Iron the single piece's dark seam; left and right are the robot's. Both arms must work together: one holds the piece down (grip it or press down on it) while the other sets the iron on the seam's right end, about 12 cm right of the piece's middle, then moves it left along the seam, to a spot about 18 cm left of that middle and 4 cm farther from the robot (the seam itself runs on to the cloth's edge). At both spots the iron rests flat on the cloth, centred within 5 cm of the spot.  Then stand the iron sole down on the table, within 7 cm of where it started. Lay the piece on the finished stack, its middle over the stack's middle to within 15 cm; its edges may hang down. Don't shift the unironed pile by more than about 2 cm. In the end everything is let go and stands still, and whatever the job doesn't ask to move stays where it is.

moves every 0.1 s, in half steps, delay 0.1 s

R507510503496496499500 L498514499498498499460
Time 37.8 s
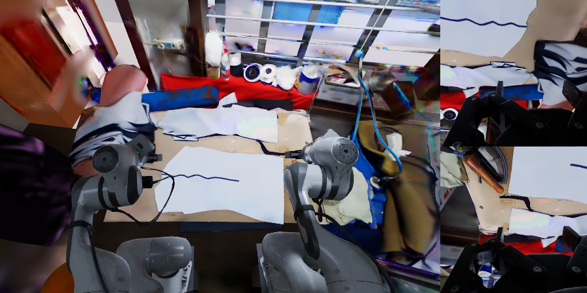C558 R580709369499588547400499498087e566664220 L424706366498587550400499499087e442665216

R515520506494492498500 L496526499494498498460
R532546516487484495500 L489562496488494498460
R545560523483476494500 L484584496485492499468
R558582532477470493500 L479610494481490499478
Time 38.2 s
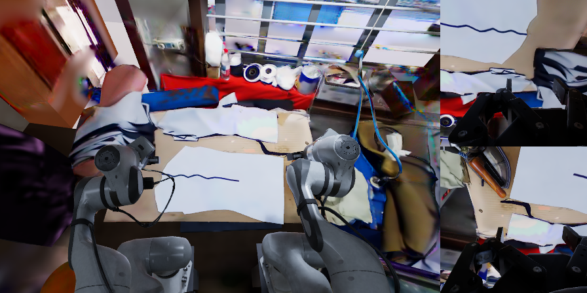C558 R584716371497591541401502489087e568659226 L423715364498590544400500496059e442662218

R566590535473466492500 L479618494480488497488
R571596537472464490500 L477622493478488496500
R571594537472462490500 L478622496478488496500
R570594535474464490500 L477622493477488498500
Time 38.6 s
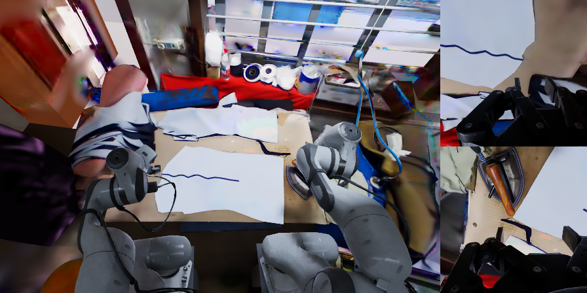C558 R597735377496598521407504464087e575645248 L419740362498596529401501488041e443653230

R568594534476466491500 L477622493477488498500
R553594528479472492500 L477622493478488496500
R543592522483478494500 L477622493478490496500
R522578515493488497500 L480608497480490497500
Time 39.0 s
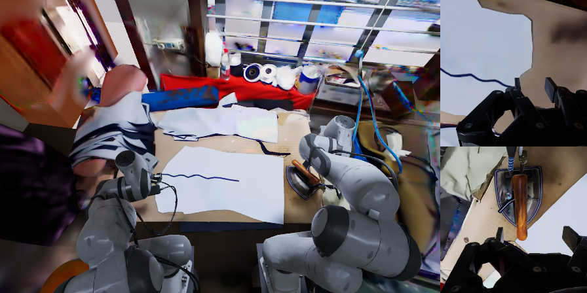C558 R610756382500600503418501443087e577638276 L415765360499599512402501479042e441641254

R514566509498494499500 L483594500482490497500
R503542503 L489558502490494498500
R500526500 L493536502494496498500
R499510502 L498512499
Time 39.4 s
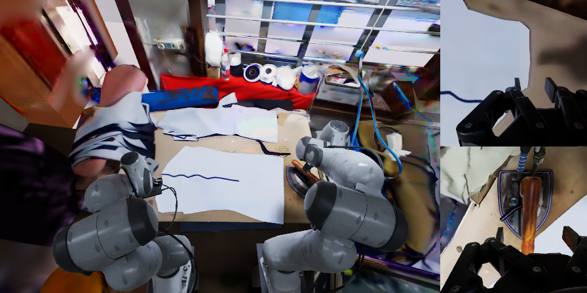C558 R612767384501600500421501439087e576638289 L412782359500600501404500474042e436637278

L501504498
hold
hold
hold
R501508496500500500476 L502512501
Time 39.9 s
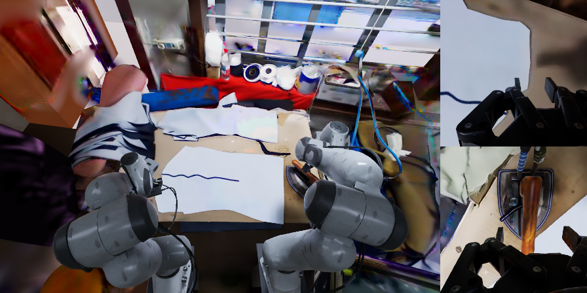C558 R612768384500600501421501439087e576638290 L412783359500600500404500473042e436637280

R503516493500500500476 L502524501
R507534488500500500479 L501550503
R508548484500500500488 L500566504
R507556488 L500572504
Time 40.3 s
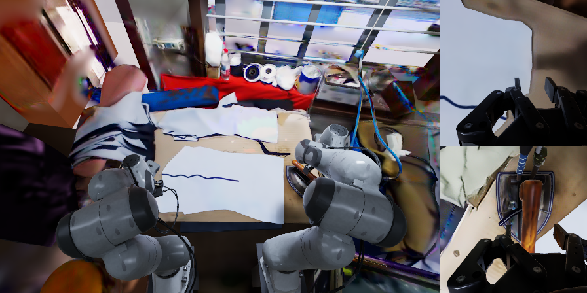C558 R613773382500600500421500439064e576638292 L412790359501600500404500473042e435638287

R503554493 L500566504
R500550500 L499550504
R499550502 L499538502
R499536502 L501520503
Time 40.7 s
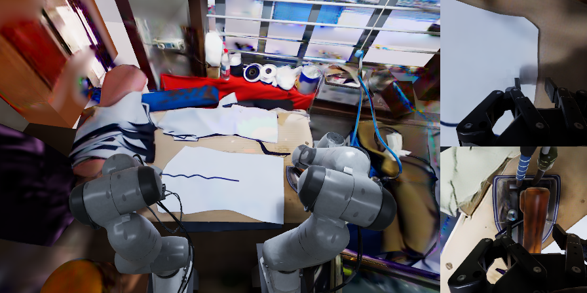C558 R614784380501600500421500439063e575640301 L412802359500600500404500473042e434642304

R499522502 L499510502
R497504501
R498500499
hold
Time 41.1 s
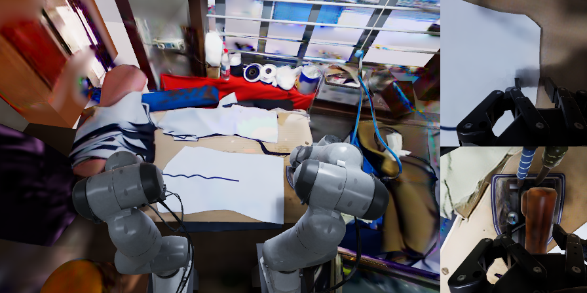C558 R614788381501600500421501439063e574641306 L412804359500600500404500473042e434643307

hold
hold
hold
hold
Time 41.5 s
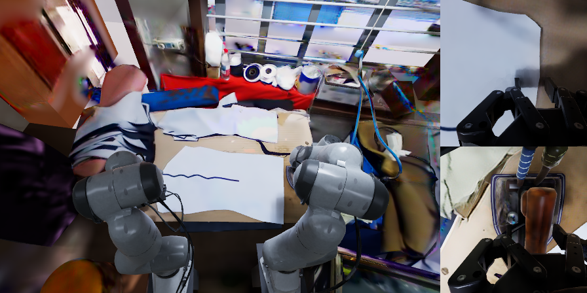C558 R614788380501600500421501439063e574641306 L412804360501600500404500473042e434643307

hold
R501500498500500500460 L500504500500502500460
R501500498500500500460 L500506500500502500460
R500500500500500500460 L500506500500500500462
R499500502500500500460 L497506497499500502472
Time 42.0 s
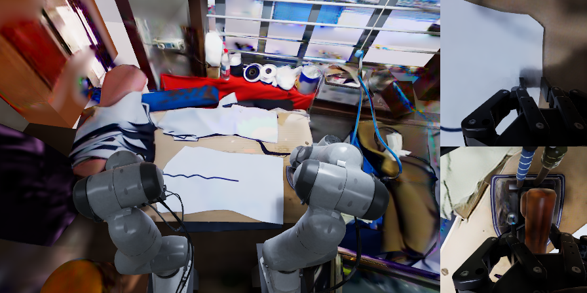C558 R614788380500600500421501439041e574641306 L412804360501600501404501473019e434643308

R499500502500500500460 L501506496497500501481
R499500502500500500468 L508506496498500499491
R499492504500500500468 L503504497498500499491
R499486504500500500468 L501504496498500499491
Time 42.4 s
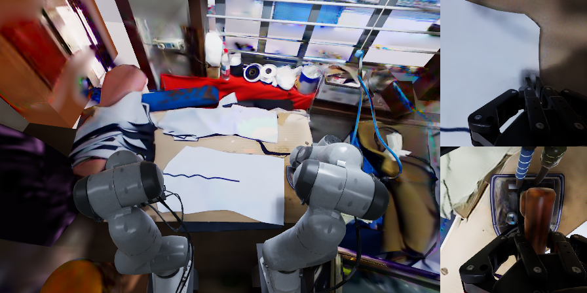C558 R614788380500600500421500439031e574641305 L412805360500600501404500473009e434643308

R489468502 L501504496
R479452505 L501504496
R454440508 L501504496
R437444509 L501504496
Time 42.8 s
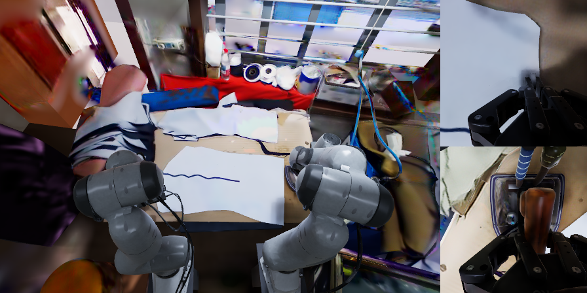C558 R609782380500600500421500439031e574639299 L412805360500600500404500473009e434643308

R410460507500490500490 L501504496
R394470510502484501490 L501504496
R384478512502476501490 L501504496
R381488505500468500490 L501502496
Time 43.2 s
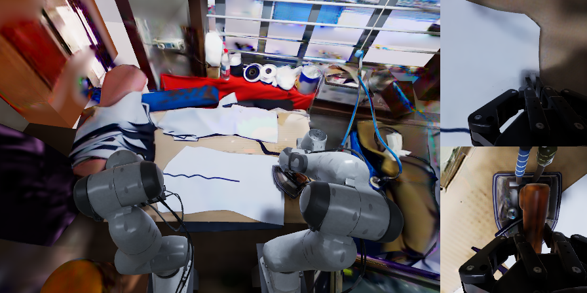C558 R591776382500600500427500432027e574638291 L412805360500600500404500473009e434643308

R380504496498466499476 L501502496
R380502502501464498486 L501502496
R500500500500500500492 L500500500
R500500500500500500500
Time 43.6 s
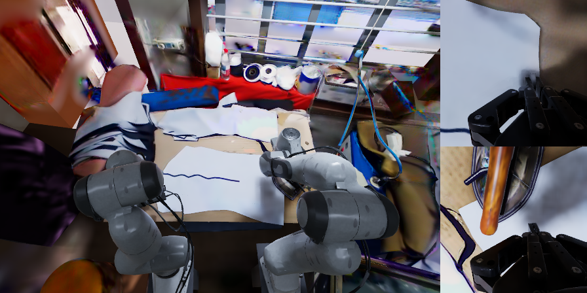C558 R568776382500600500441500419000e572637289 L412805360500600500404500473009e434643308

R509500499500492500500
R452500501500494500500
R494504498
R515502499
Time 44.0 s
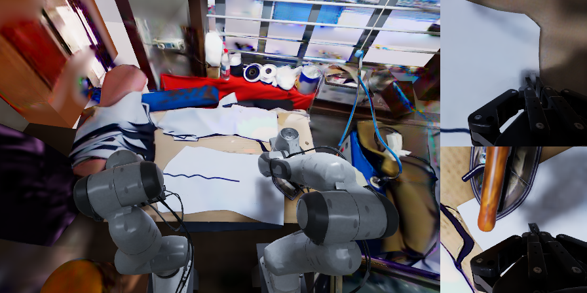C558 R568776382500600501444501417000e572637288 L412805360500600500404500473009e434643308

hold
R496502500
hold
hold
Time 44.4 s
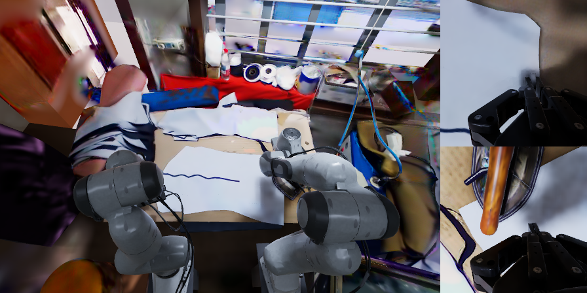C558 R569776382500600500444500417000e572637288 L412805360500600500404500473009e434643308

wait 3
R506494500500500500540
R513486499500502500540
R542480496500512500540
R567478493498520499540
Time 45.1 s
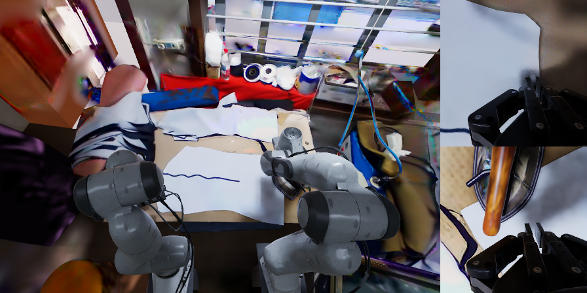C558 R571775382500600501442500419015e572637288 L412805360500600500404500473009e434643308

R588484492499524497540
R590490493499524497534
R572508495500518500525
R555522495500514500516
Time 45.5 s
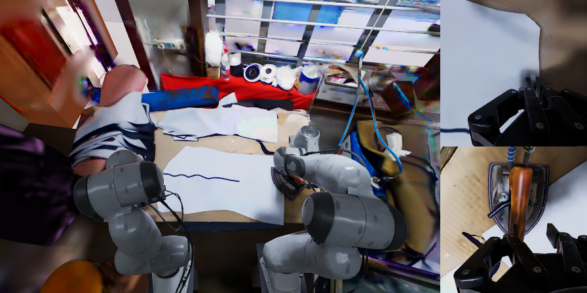C558 R588772381500600500429500430051e574637286 L412805360500600500404500473009e434643308

R523544500500508500507
R506554500
R497556501
R499550502
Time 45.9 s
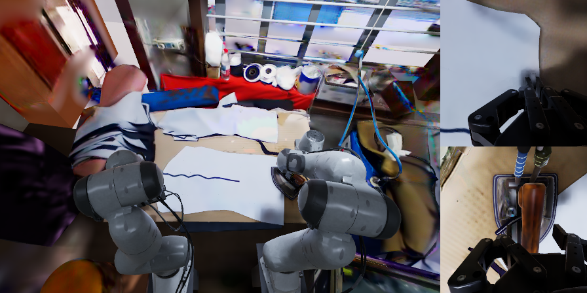C558 R593781381500600500425500433063e573638294 L412805360500600500404500473009e434643308

R500534500
R500522500
R498508499
hold
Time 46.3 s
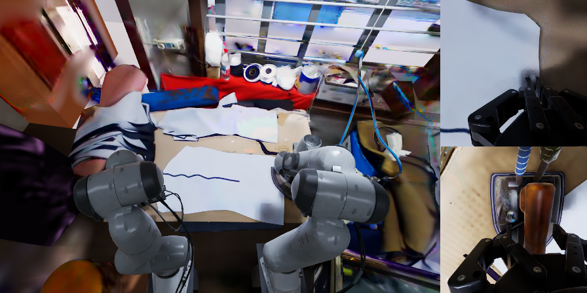C558 R593787381500600500425500433063e571640301 L412805360500600500404500473009e434643308

hold
hold
R501500498500500500460
R501500496500500500460
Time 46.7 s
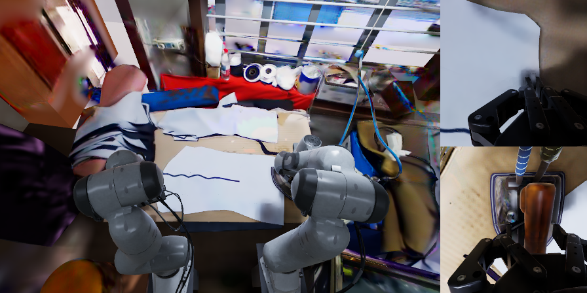C558 R593788381500600500425500433062e571640301 L412805360500600500404500473009e434643308

R501500496500500500460
R503500497500500500460
R503498499500498500460
R501498498500498500468
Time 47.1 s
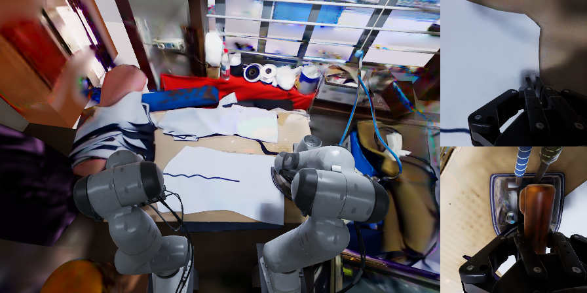C558 R593788381500600500425500433031e571640301 L412805360500600500404500473009e434643308

R499492497500500500469
R498484499500500500468
R487466500500500500469
R478450502
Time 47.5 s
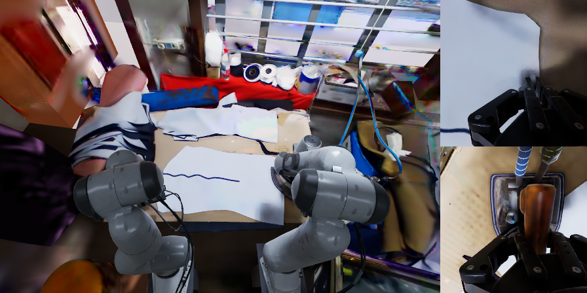C558 R592787380500600499426500433031e572639300 L412805360500600500404500473009e434643308

R450440509502498501490
R430442510
R400460510501488498490
R386472509503478499490
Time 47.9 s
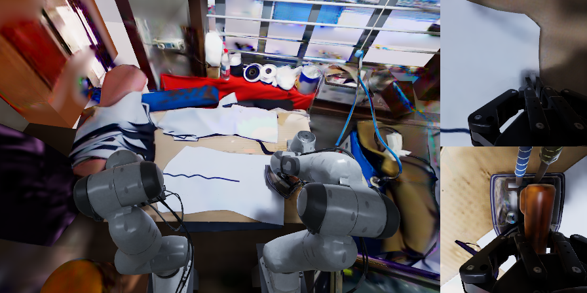C558 R581779380500600499428499431031e572638291 L412805360500600500404500473009e434643308

R378482512502466501490
R377484514502456501490
R375486515502452501490
R374488517502452501490
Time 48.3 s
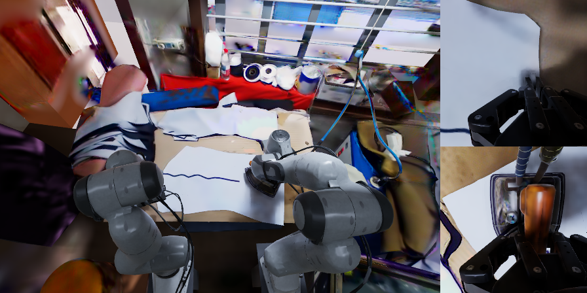C558 R552778381501600499454500411031e568638292 L412805360500600500404500473009e434643308

R384496514501456503490
R394500514501462503490
R425514513502474501490
R442522512502484501490
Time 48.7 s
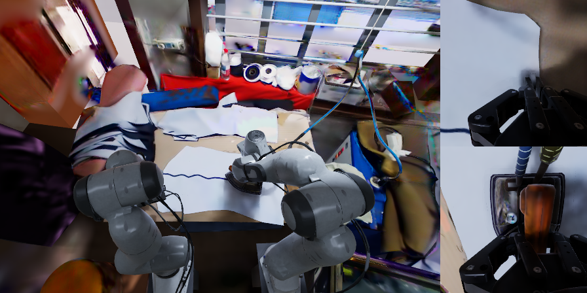C558 R533780381501600499478499403031e562639297 L412805360500600500404500473009e434643308

R468524512502494501490
R479520509
R488506508
R491502507
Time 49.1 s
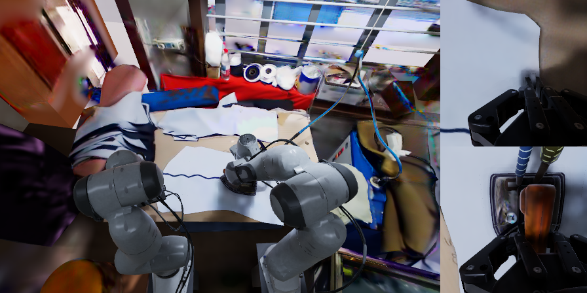C558 R527787382501600499482499402031e557640303 L412805360500600500404500473009e434643308

R493500506
R493502506
R495502507
R495504507
R495502507
R495502507
R495502507
R495502507
R495502507
R495502507
R495502507
R495502507
R491502507
R488500508
R475498510
R462496509
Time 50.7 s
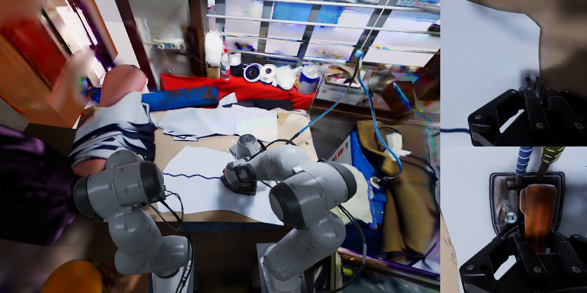C558 R527787382501600499482500402031e556641304 L412805360500600500404500473009e434643308

R439496509
R427496507
R416496507
R416496509
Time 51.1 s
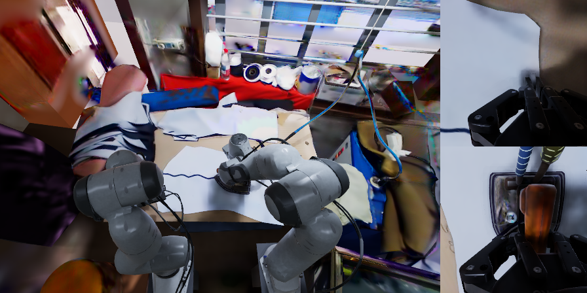C558 R517787383501600500482500402031e553642306 L412805360500600500404500473009e434643308

R416496509
R416496509
R416496507
R418496508
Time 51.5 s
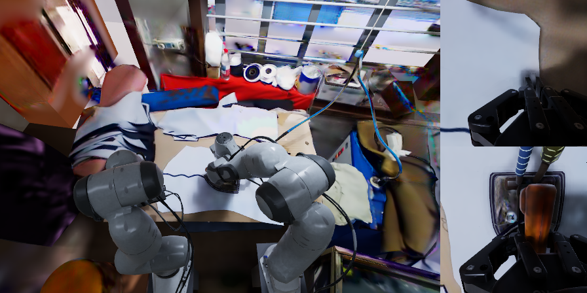C558 R502787385501600500482500402031e547644309 L412805360500600500404500473009e434643308

R423496505
R425496506
R428496505
R428496505
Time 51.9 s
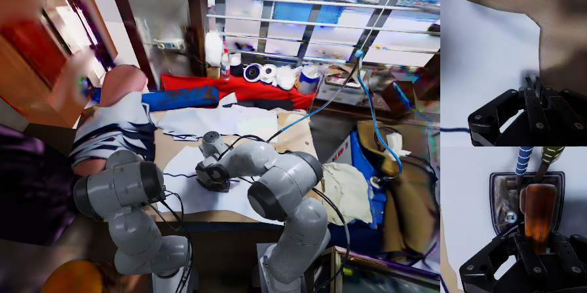C558 R489787386501600500482500402031e542647312 L412805360500600500404500473009e434643308

R428496503
R428496503
R427496502
R425498502
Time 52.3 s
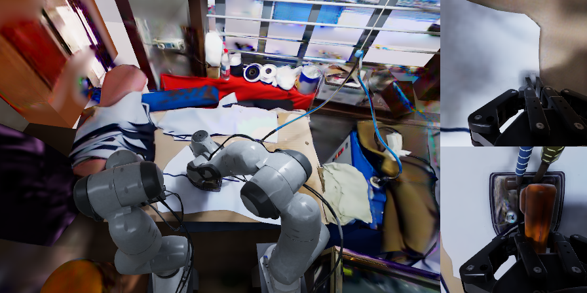C558 R478787388501600500482500402031e537650315 L412805360500600500404500473009e434643308

R425498502
R425498502
R425498502
R425500502
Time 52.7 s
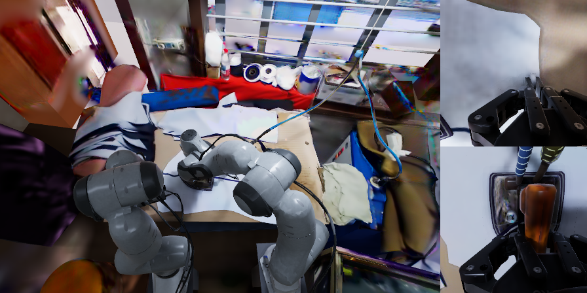C558 R466787389502600500482500402031e532654317 L412805360500600500404500473009e434643308

R427502501
R428502499
R434504494
R438504494
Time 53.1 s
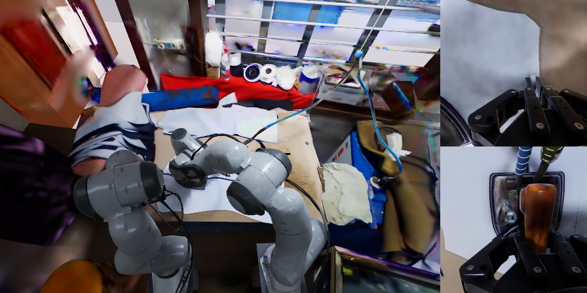C558 R457787390502600500482500402031e527658319 L412805360500600500404500473009e434643308

R450506492
R457506490
R466506489
R468504488
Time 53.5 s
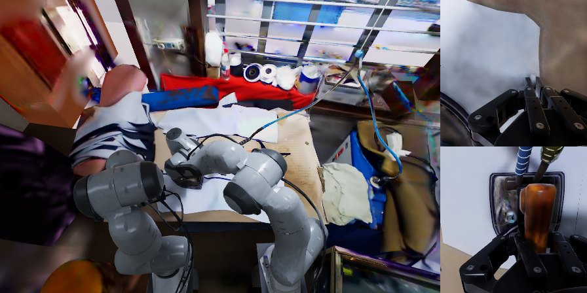C558 R453787391503600500482500402031e525660320 L412805360500600500404500473009e434643308

R468504488
R470504489
R470504489
R470504489
R470504489
R470502489
R470496489
R470490489
R481472489
R492456488
R522442487
R545436487
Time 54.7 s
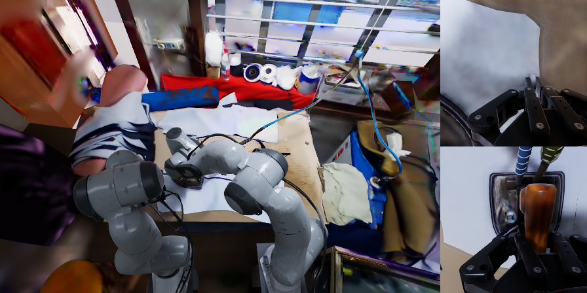C558 R454785390502600500482500402031e527658319 L412805360500600500404500473009e434643308

R580450487500504504490
R597464487500506504490
R613476489500510504490
R619480491501516503490
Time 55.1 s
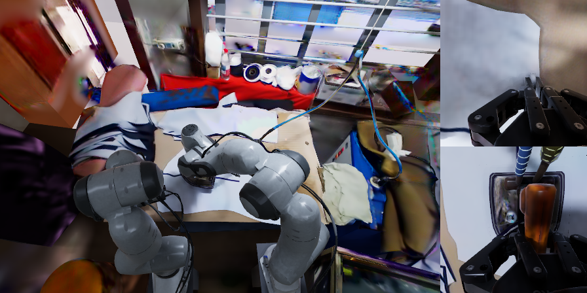C558 R474779389502600499477500403031e538649313 L412805360500600500404500473009e434643308

R622482492501518503490
R622482492503518503490
R624482493503518503490
R626482494503518503490
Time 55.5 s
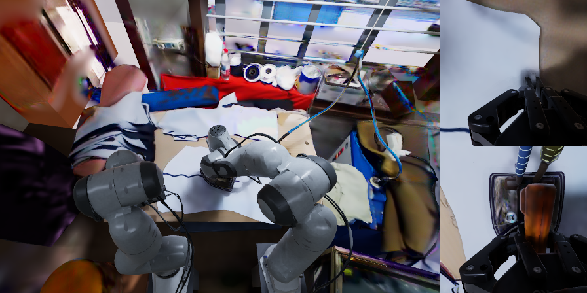C558 R501779387501600499464499407031e550643306 L412805360500600500404500473009e434643308

R628484494502516501490
R629484497502516501490
R630484500502518501490
R630484500504518501490
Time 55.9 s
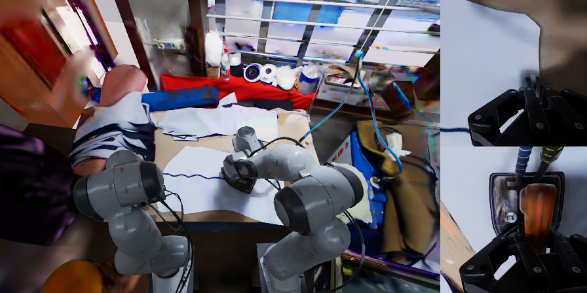C558 R529779384501600498451499413031e560639299 L412805360500600500404500473009e434643308

R630484500504518500490
R630484500504518500490
R632484500502518501490
R634486501502518501490
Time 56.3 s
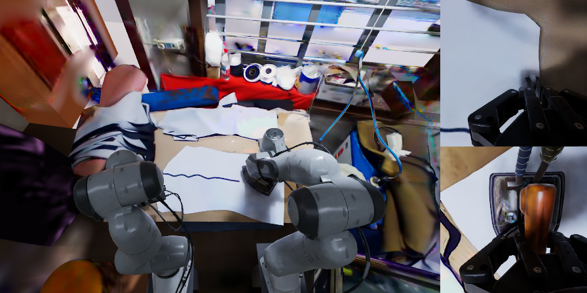C558 R561779382500600498437499422031e568638293 L412805360500600500404500473009e434643308

R636486502503516499490
R634486501503516499490
R633484503504518500490
R635486505503518499490
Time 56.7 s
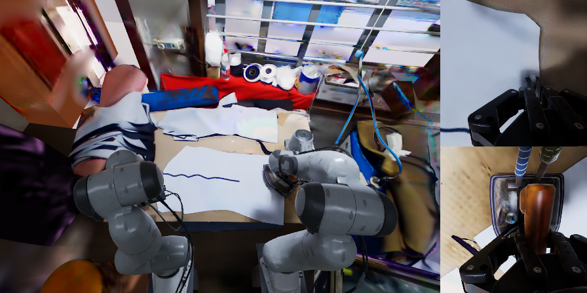C558 R585779381500600498428499430031e572638293 L412805360500600500404500473009e434643308

R619496508503514499490
R603506509503512499490
R567518510502508501490
R547524511
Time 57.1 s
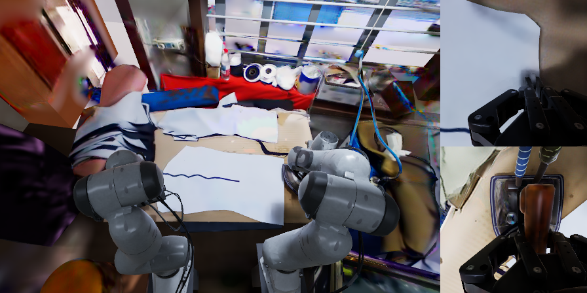C558 R609782379501600499421500438031e575639298 L412805360500600500404500473009e434643308

R523522513
R514516514
R507504511
R504502508
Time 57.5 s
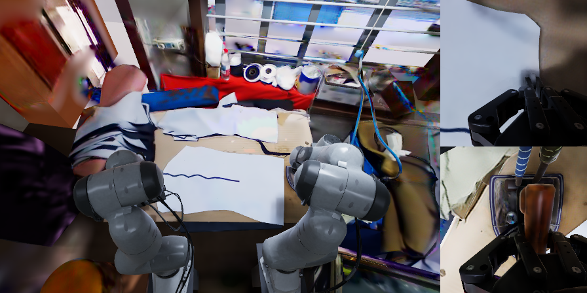C558 R613788380500600499421499439031e574641306 L412805360500600500404500473009e434643308

R504502506
R504502506
R505500504
R505502504
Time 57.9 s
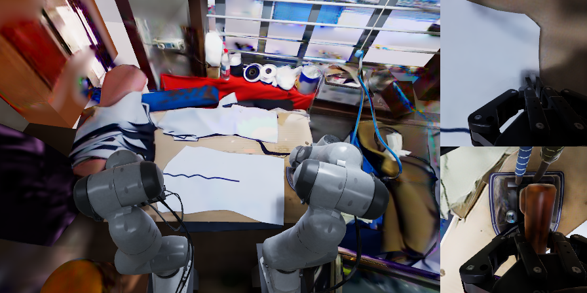C558 R613788380500600499421499439031e574641306 L412805360500600500404500473009e434643308

R505502504
R505502504
R505502504
R505502504
R505502504
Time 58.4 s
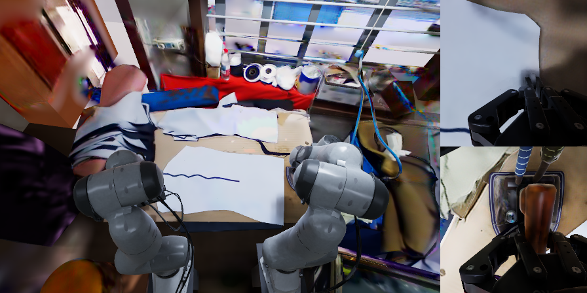C558 R613788380500600499421499439031e574641306 L412805360500600500404500473009e434643308

R500500500
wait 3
R500498500500500500539 L499496497
R500498500500500500538 L499492497
R500496500500500500539 L490474498
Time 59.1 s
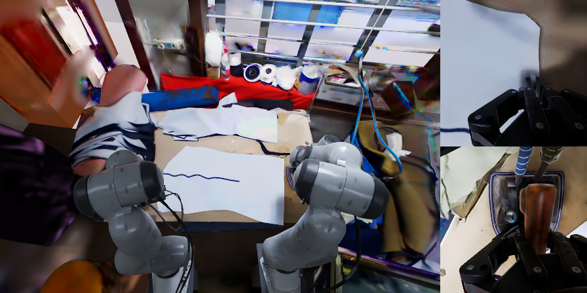C558 R613788380500600499421500439035e574641307 L412805360500600500404500473009e434643307

R499496497500500500531 L484458498
R499484497499500502522 L474432497
R497472497499500502513 L466418494
R497444497 L454404498502500501491
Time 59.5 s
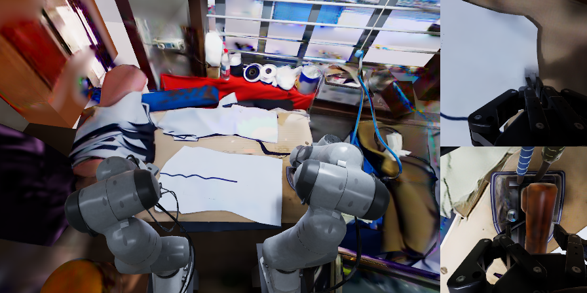C558 R613787381500600500421500438067e574641304 L408795360500600500404500473009e434640296

R500424496 L447396499
R500408496 L444390507503500503491
R498408493 L444386513504500506491
R498414495 L440384523508500507491
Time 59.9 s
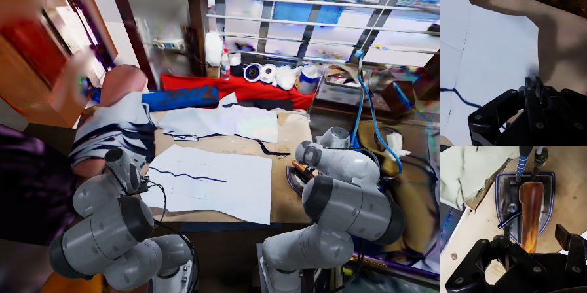C558 R613771381499600500421500438069e576638291 L397774362499600503404499474009e435637275

R498420495 L440384524510498508491
R500442496 L437386532509498510491
R500462496 L438388534509500510491
R500488496 L434394546509500510491
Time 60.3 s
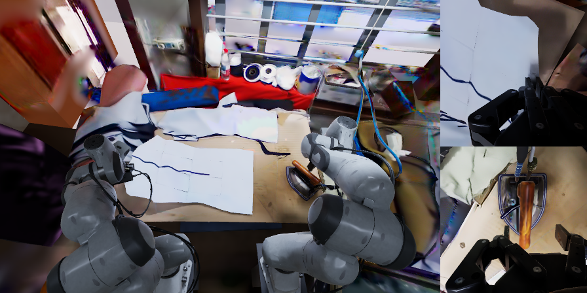C558 R613757381499600500421500438069e577638280 L384750368492599510404495473009e437638264

R499494497 L429400553512498509491
R498498495 L424410561512496507491
R498498495 L422420571511494506491
R500498496 L421422579511494504491
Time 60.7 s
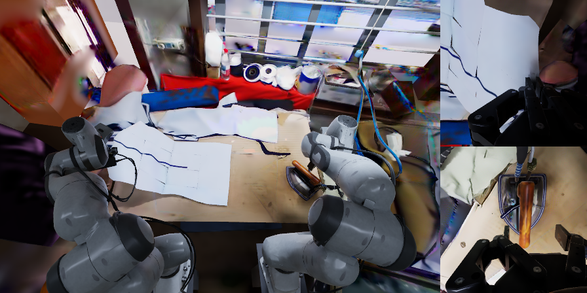C558 R613756381500600500421499438069e577638279 L368730380485597518405491470009e436638268

R500498496 L420420583513494505491
L417424580513494505491
L416428577512494507491
L409450573512494507491
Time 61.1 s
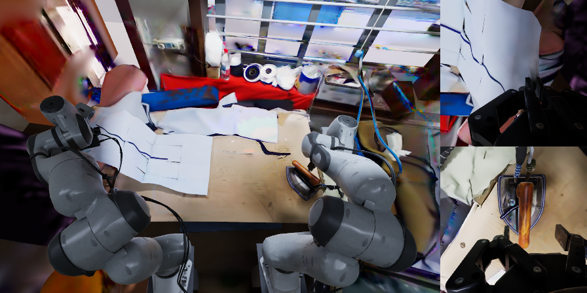C558 R613756380499600499421499439069e577638279 L351714396479594526407489465009e432638282

L402464568512494507491
L390492561512492507491
L384506559512492507491
L378520557514490509491
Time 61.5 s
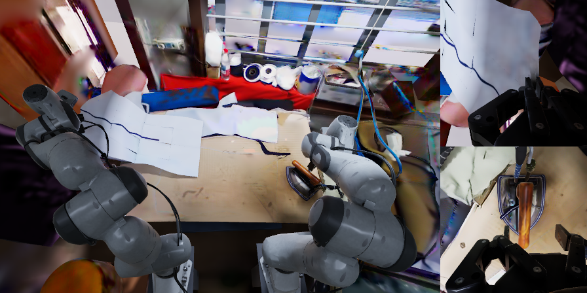C558 R613756380499600499421499439069e577638279 L327711411472590533410487459009e425643301

L378526553514490509491
L384536547512492509491
L388544543511492506491
L394558537509492505491
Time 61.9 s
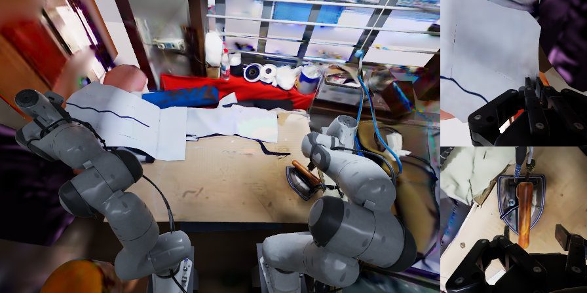C558 R613756380499600499421499439069e577638279 L306719420465586537413485453009e417652317

L398564534509492505491
L404574528507490503491
L409576526507492503491
L425576523506494502491
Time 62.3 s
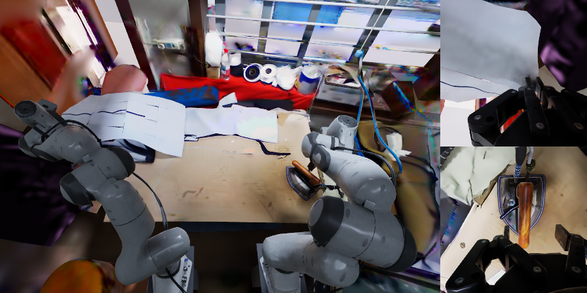C558 R613756380499600499421499439069e577638279 L286735425460583538417484447009e404668329

L435572520506494502491
L452570514
L462568511
L473566505
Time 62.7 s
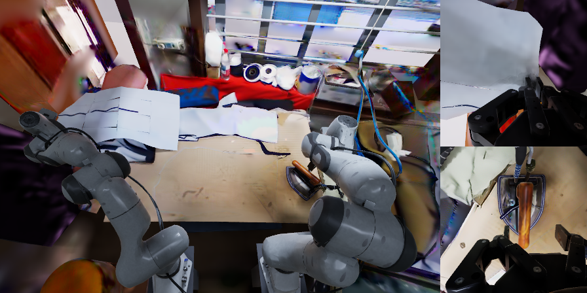C558 R613756380499600499421499439069e577638279 L273755428458582538419484444009e393685334

L478562502
L484548503
L486538503501500503491
L490520503
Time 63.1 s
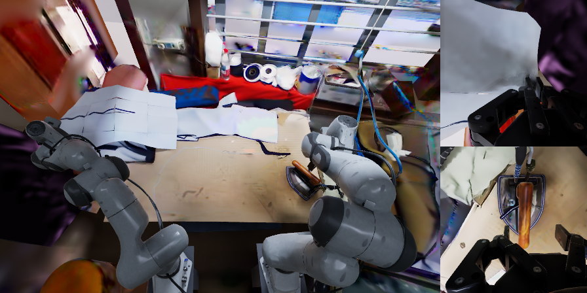C558 R613756380499600499421499439069e577638279 L270767428458582538419484444009e390693335

L493510502
L495496502
L496492500
L499492502
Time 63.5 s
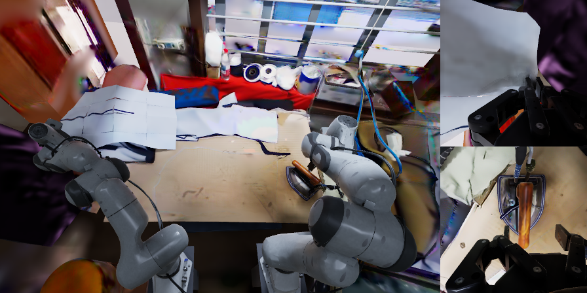C558 R613756380499600499421499439069e577638279 L269770428457582538419484444009e389696336

L499494502
L499494502
L498494499
L498494499
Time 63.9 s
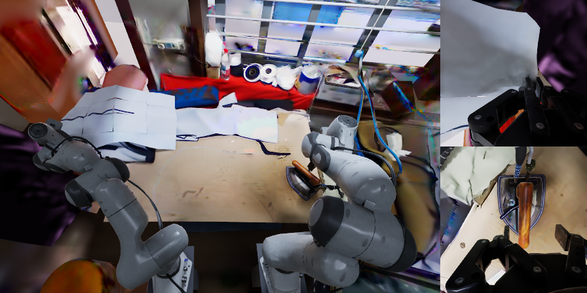C558 R613756380499600499421499439069e577638279 L269770429457582538419484444009e389696336

hold
hold
hold
hold
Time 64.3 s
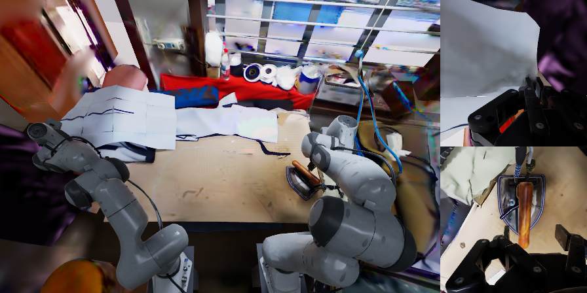C558 R613756380499600499421499439069e577638279 L269769429457582539419484444009e389696335

hold
L502498501500500500540
L503498499500500500540
L503498499500500500540
L501498498498500499532
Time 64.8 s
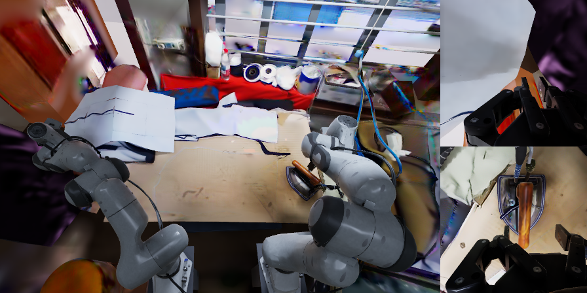C558 R613756380499600499421499439069e577638279 L269769428457582539419484444030e389695335

L503492499500500500522
L503484497500500500513
L508462490
L513446488
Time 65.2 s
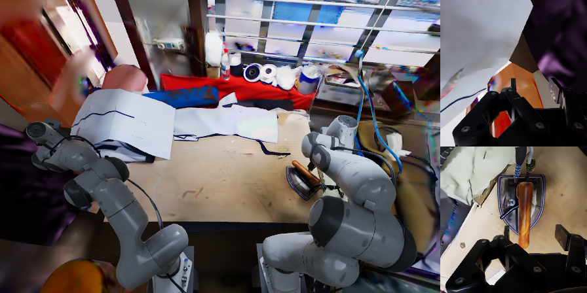C558 R613756380499600499421499439069e577638279 L270766428457582539419484444052e390693335

L520428482
L524420477
L524418475
L524420475
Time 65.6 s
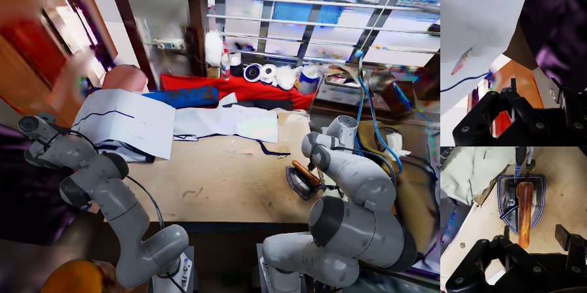C558 R613756380499600499421499439069e577638279 L273751425457581539419484444052e394681332

L517444483
L511466487
L502492494
hold
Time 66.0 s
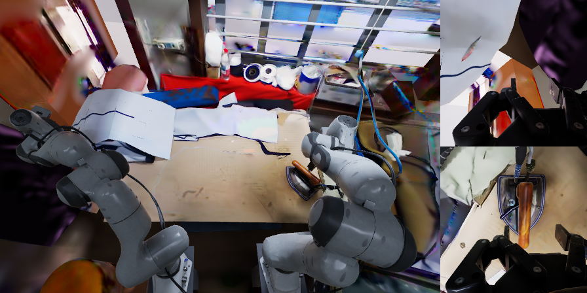C558 R613756380499600499421499439069e577638279 L277740422458582539418485444052e398672329

hold
hold
hold
hold
hold
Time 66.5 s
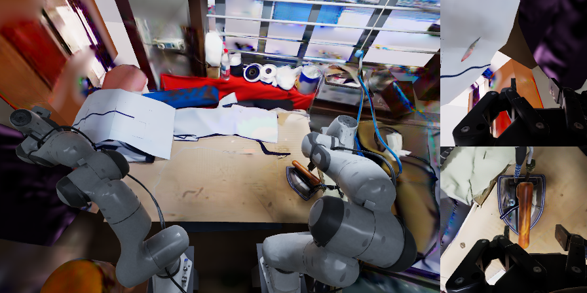C558 R613756380499600499421499439069e577638279 L277740422458582539419484444052e398672329

hold
hold
hold
hold
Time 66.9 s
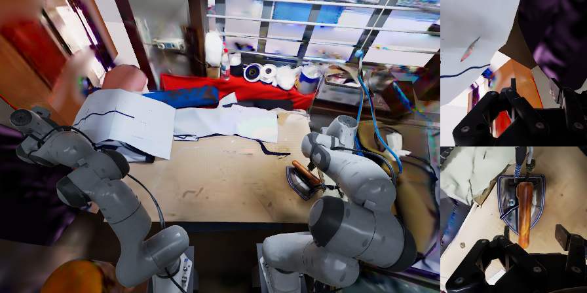C558 R613756380499600499421499439069e577638279 L277740422457582539419484444052e398672329

hold
hold
hold
hold
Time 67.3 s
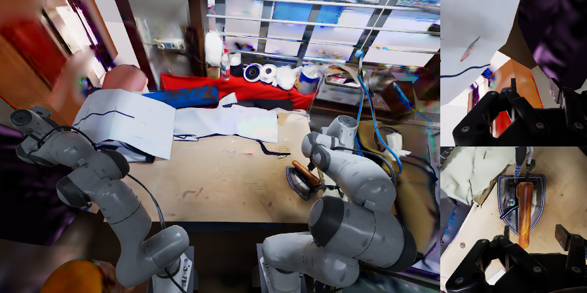C558 R613756380499600499421499439069e577638279 L277740422457582539419484444052e398672329

hold
hold
hold
hold
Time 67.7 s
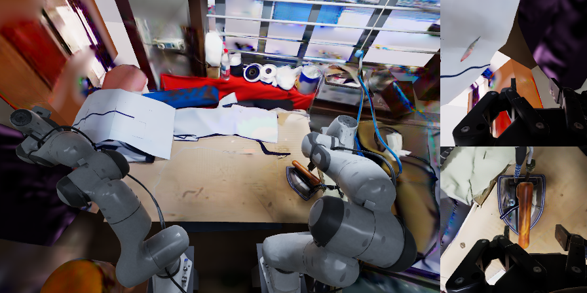C558 R613756380499600499421499439069e577638279 L277740422457582539419484444052e398672329

done
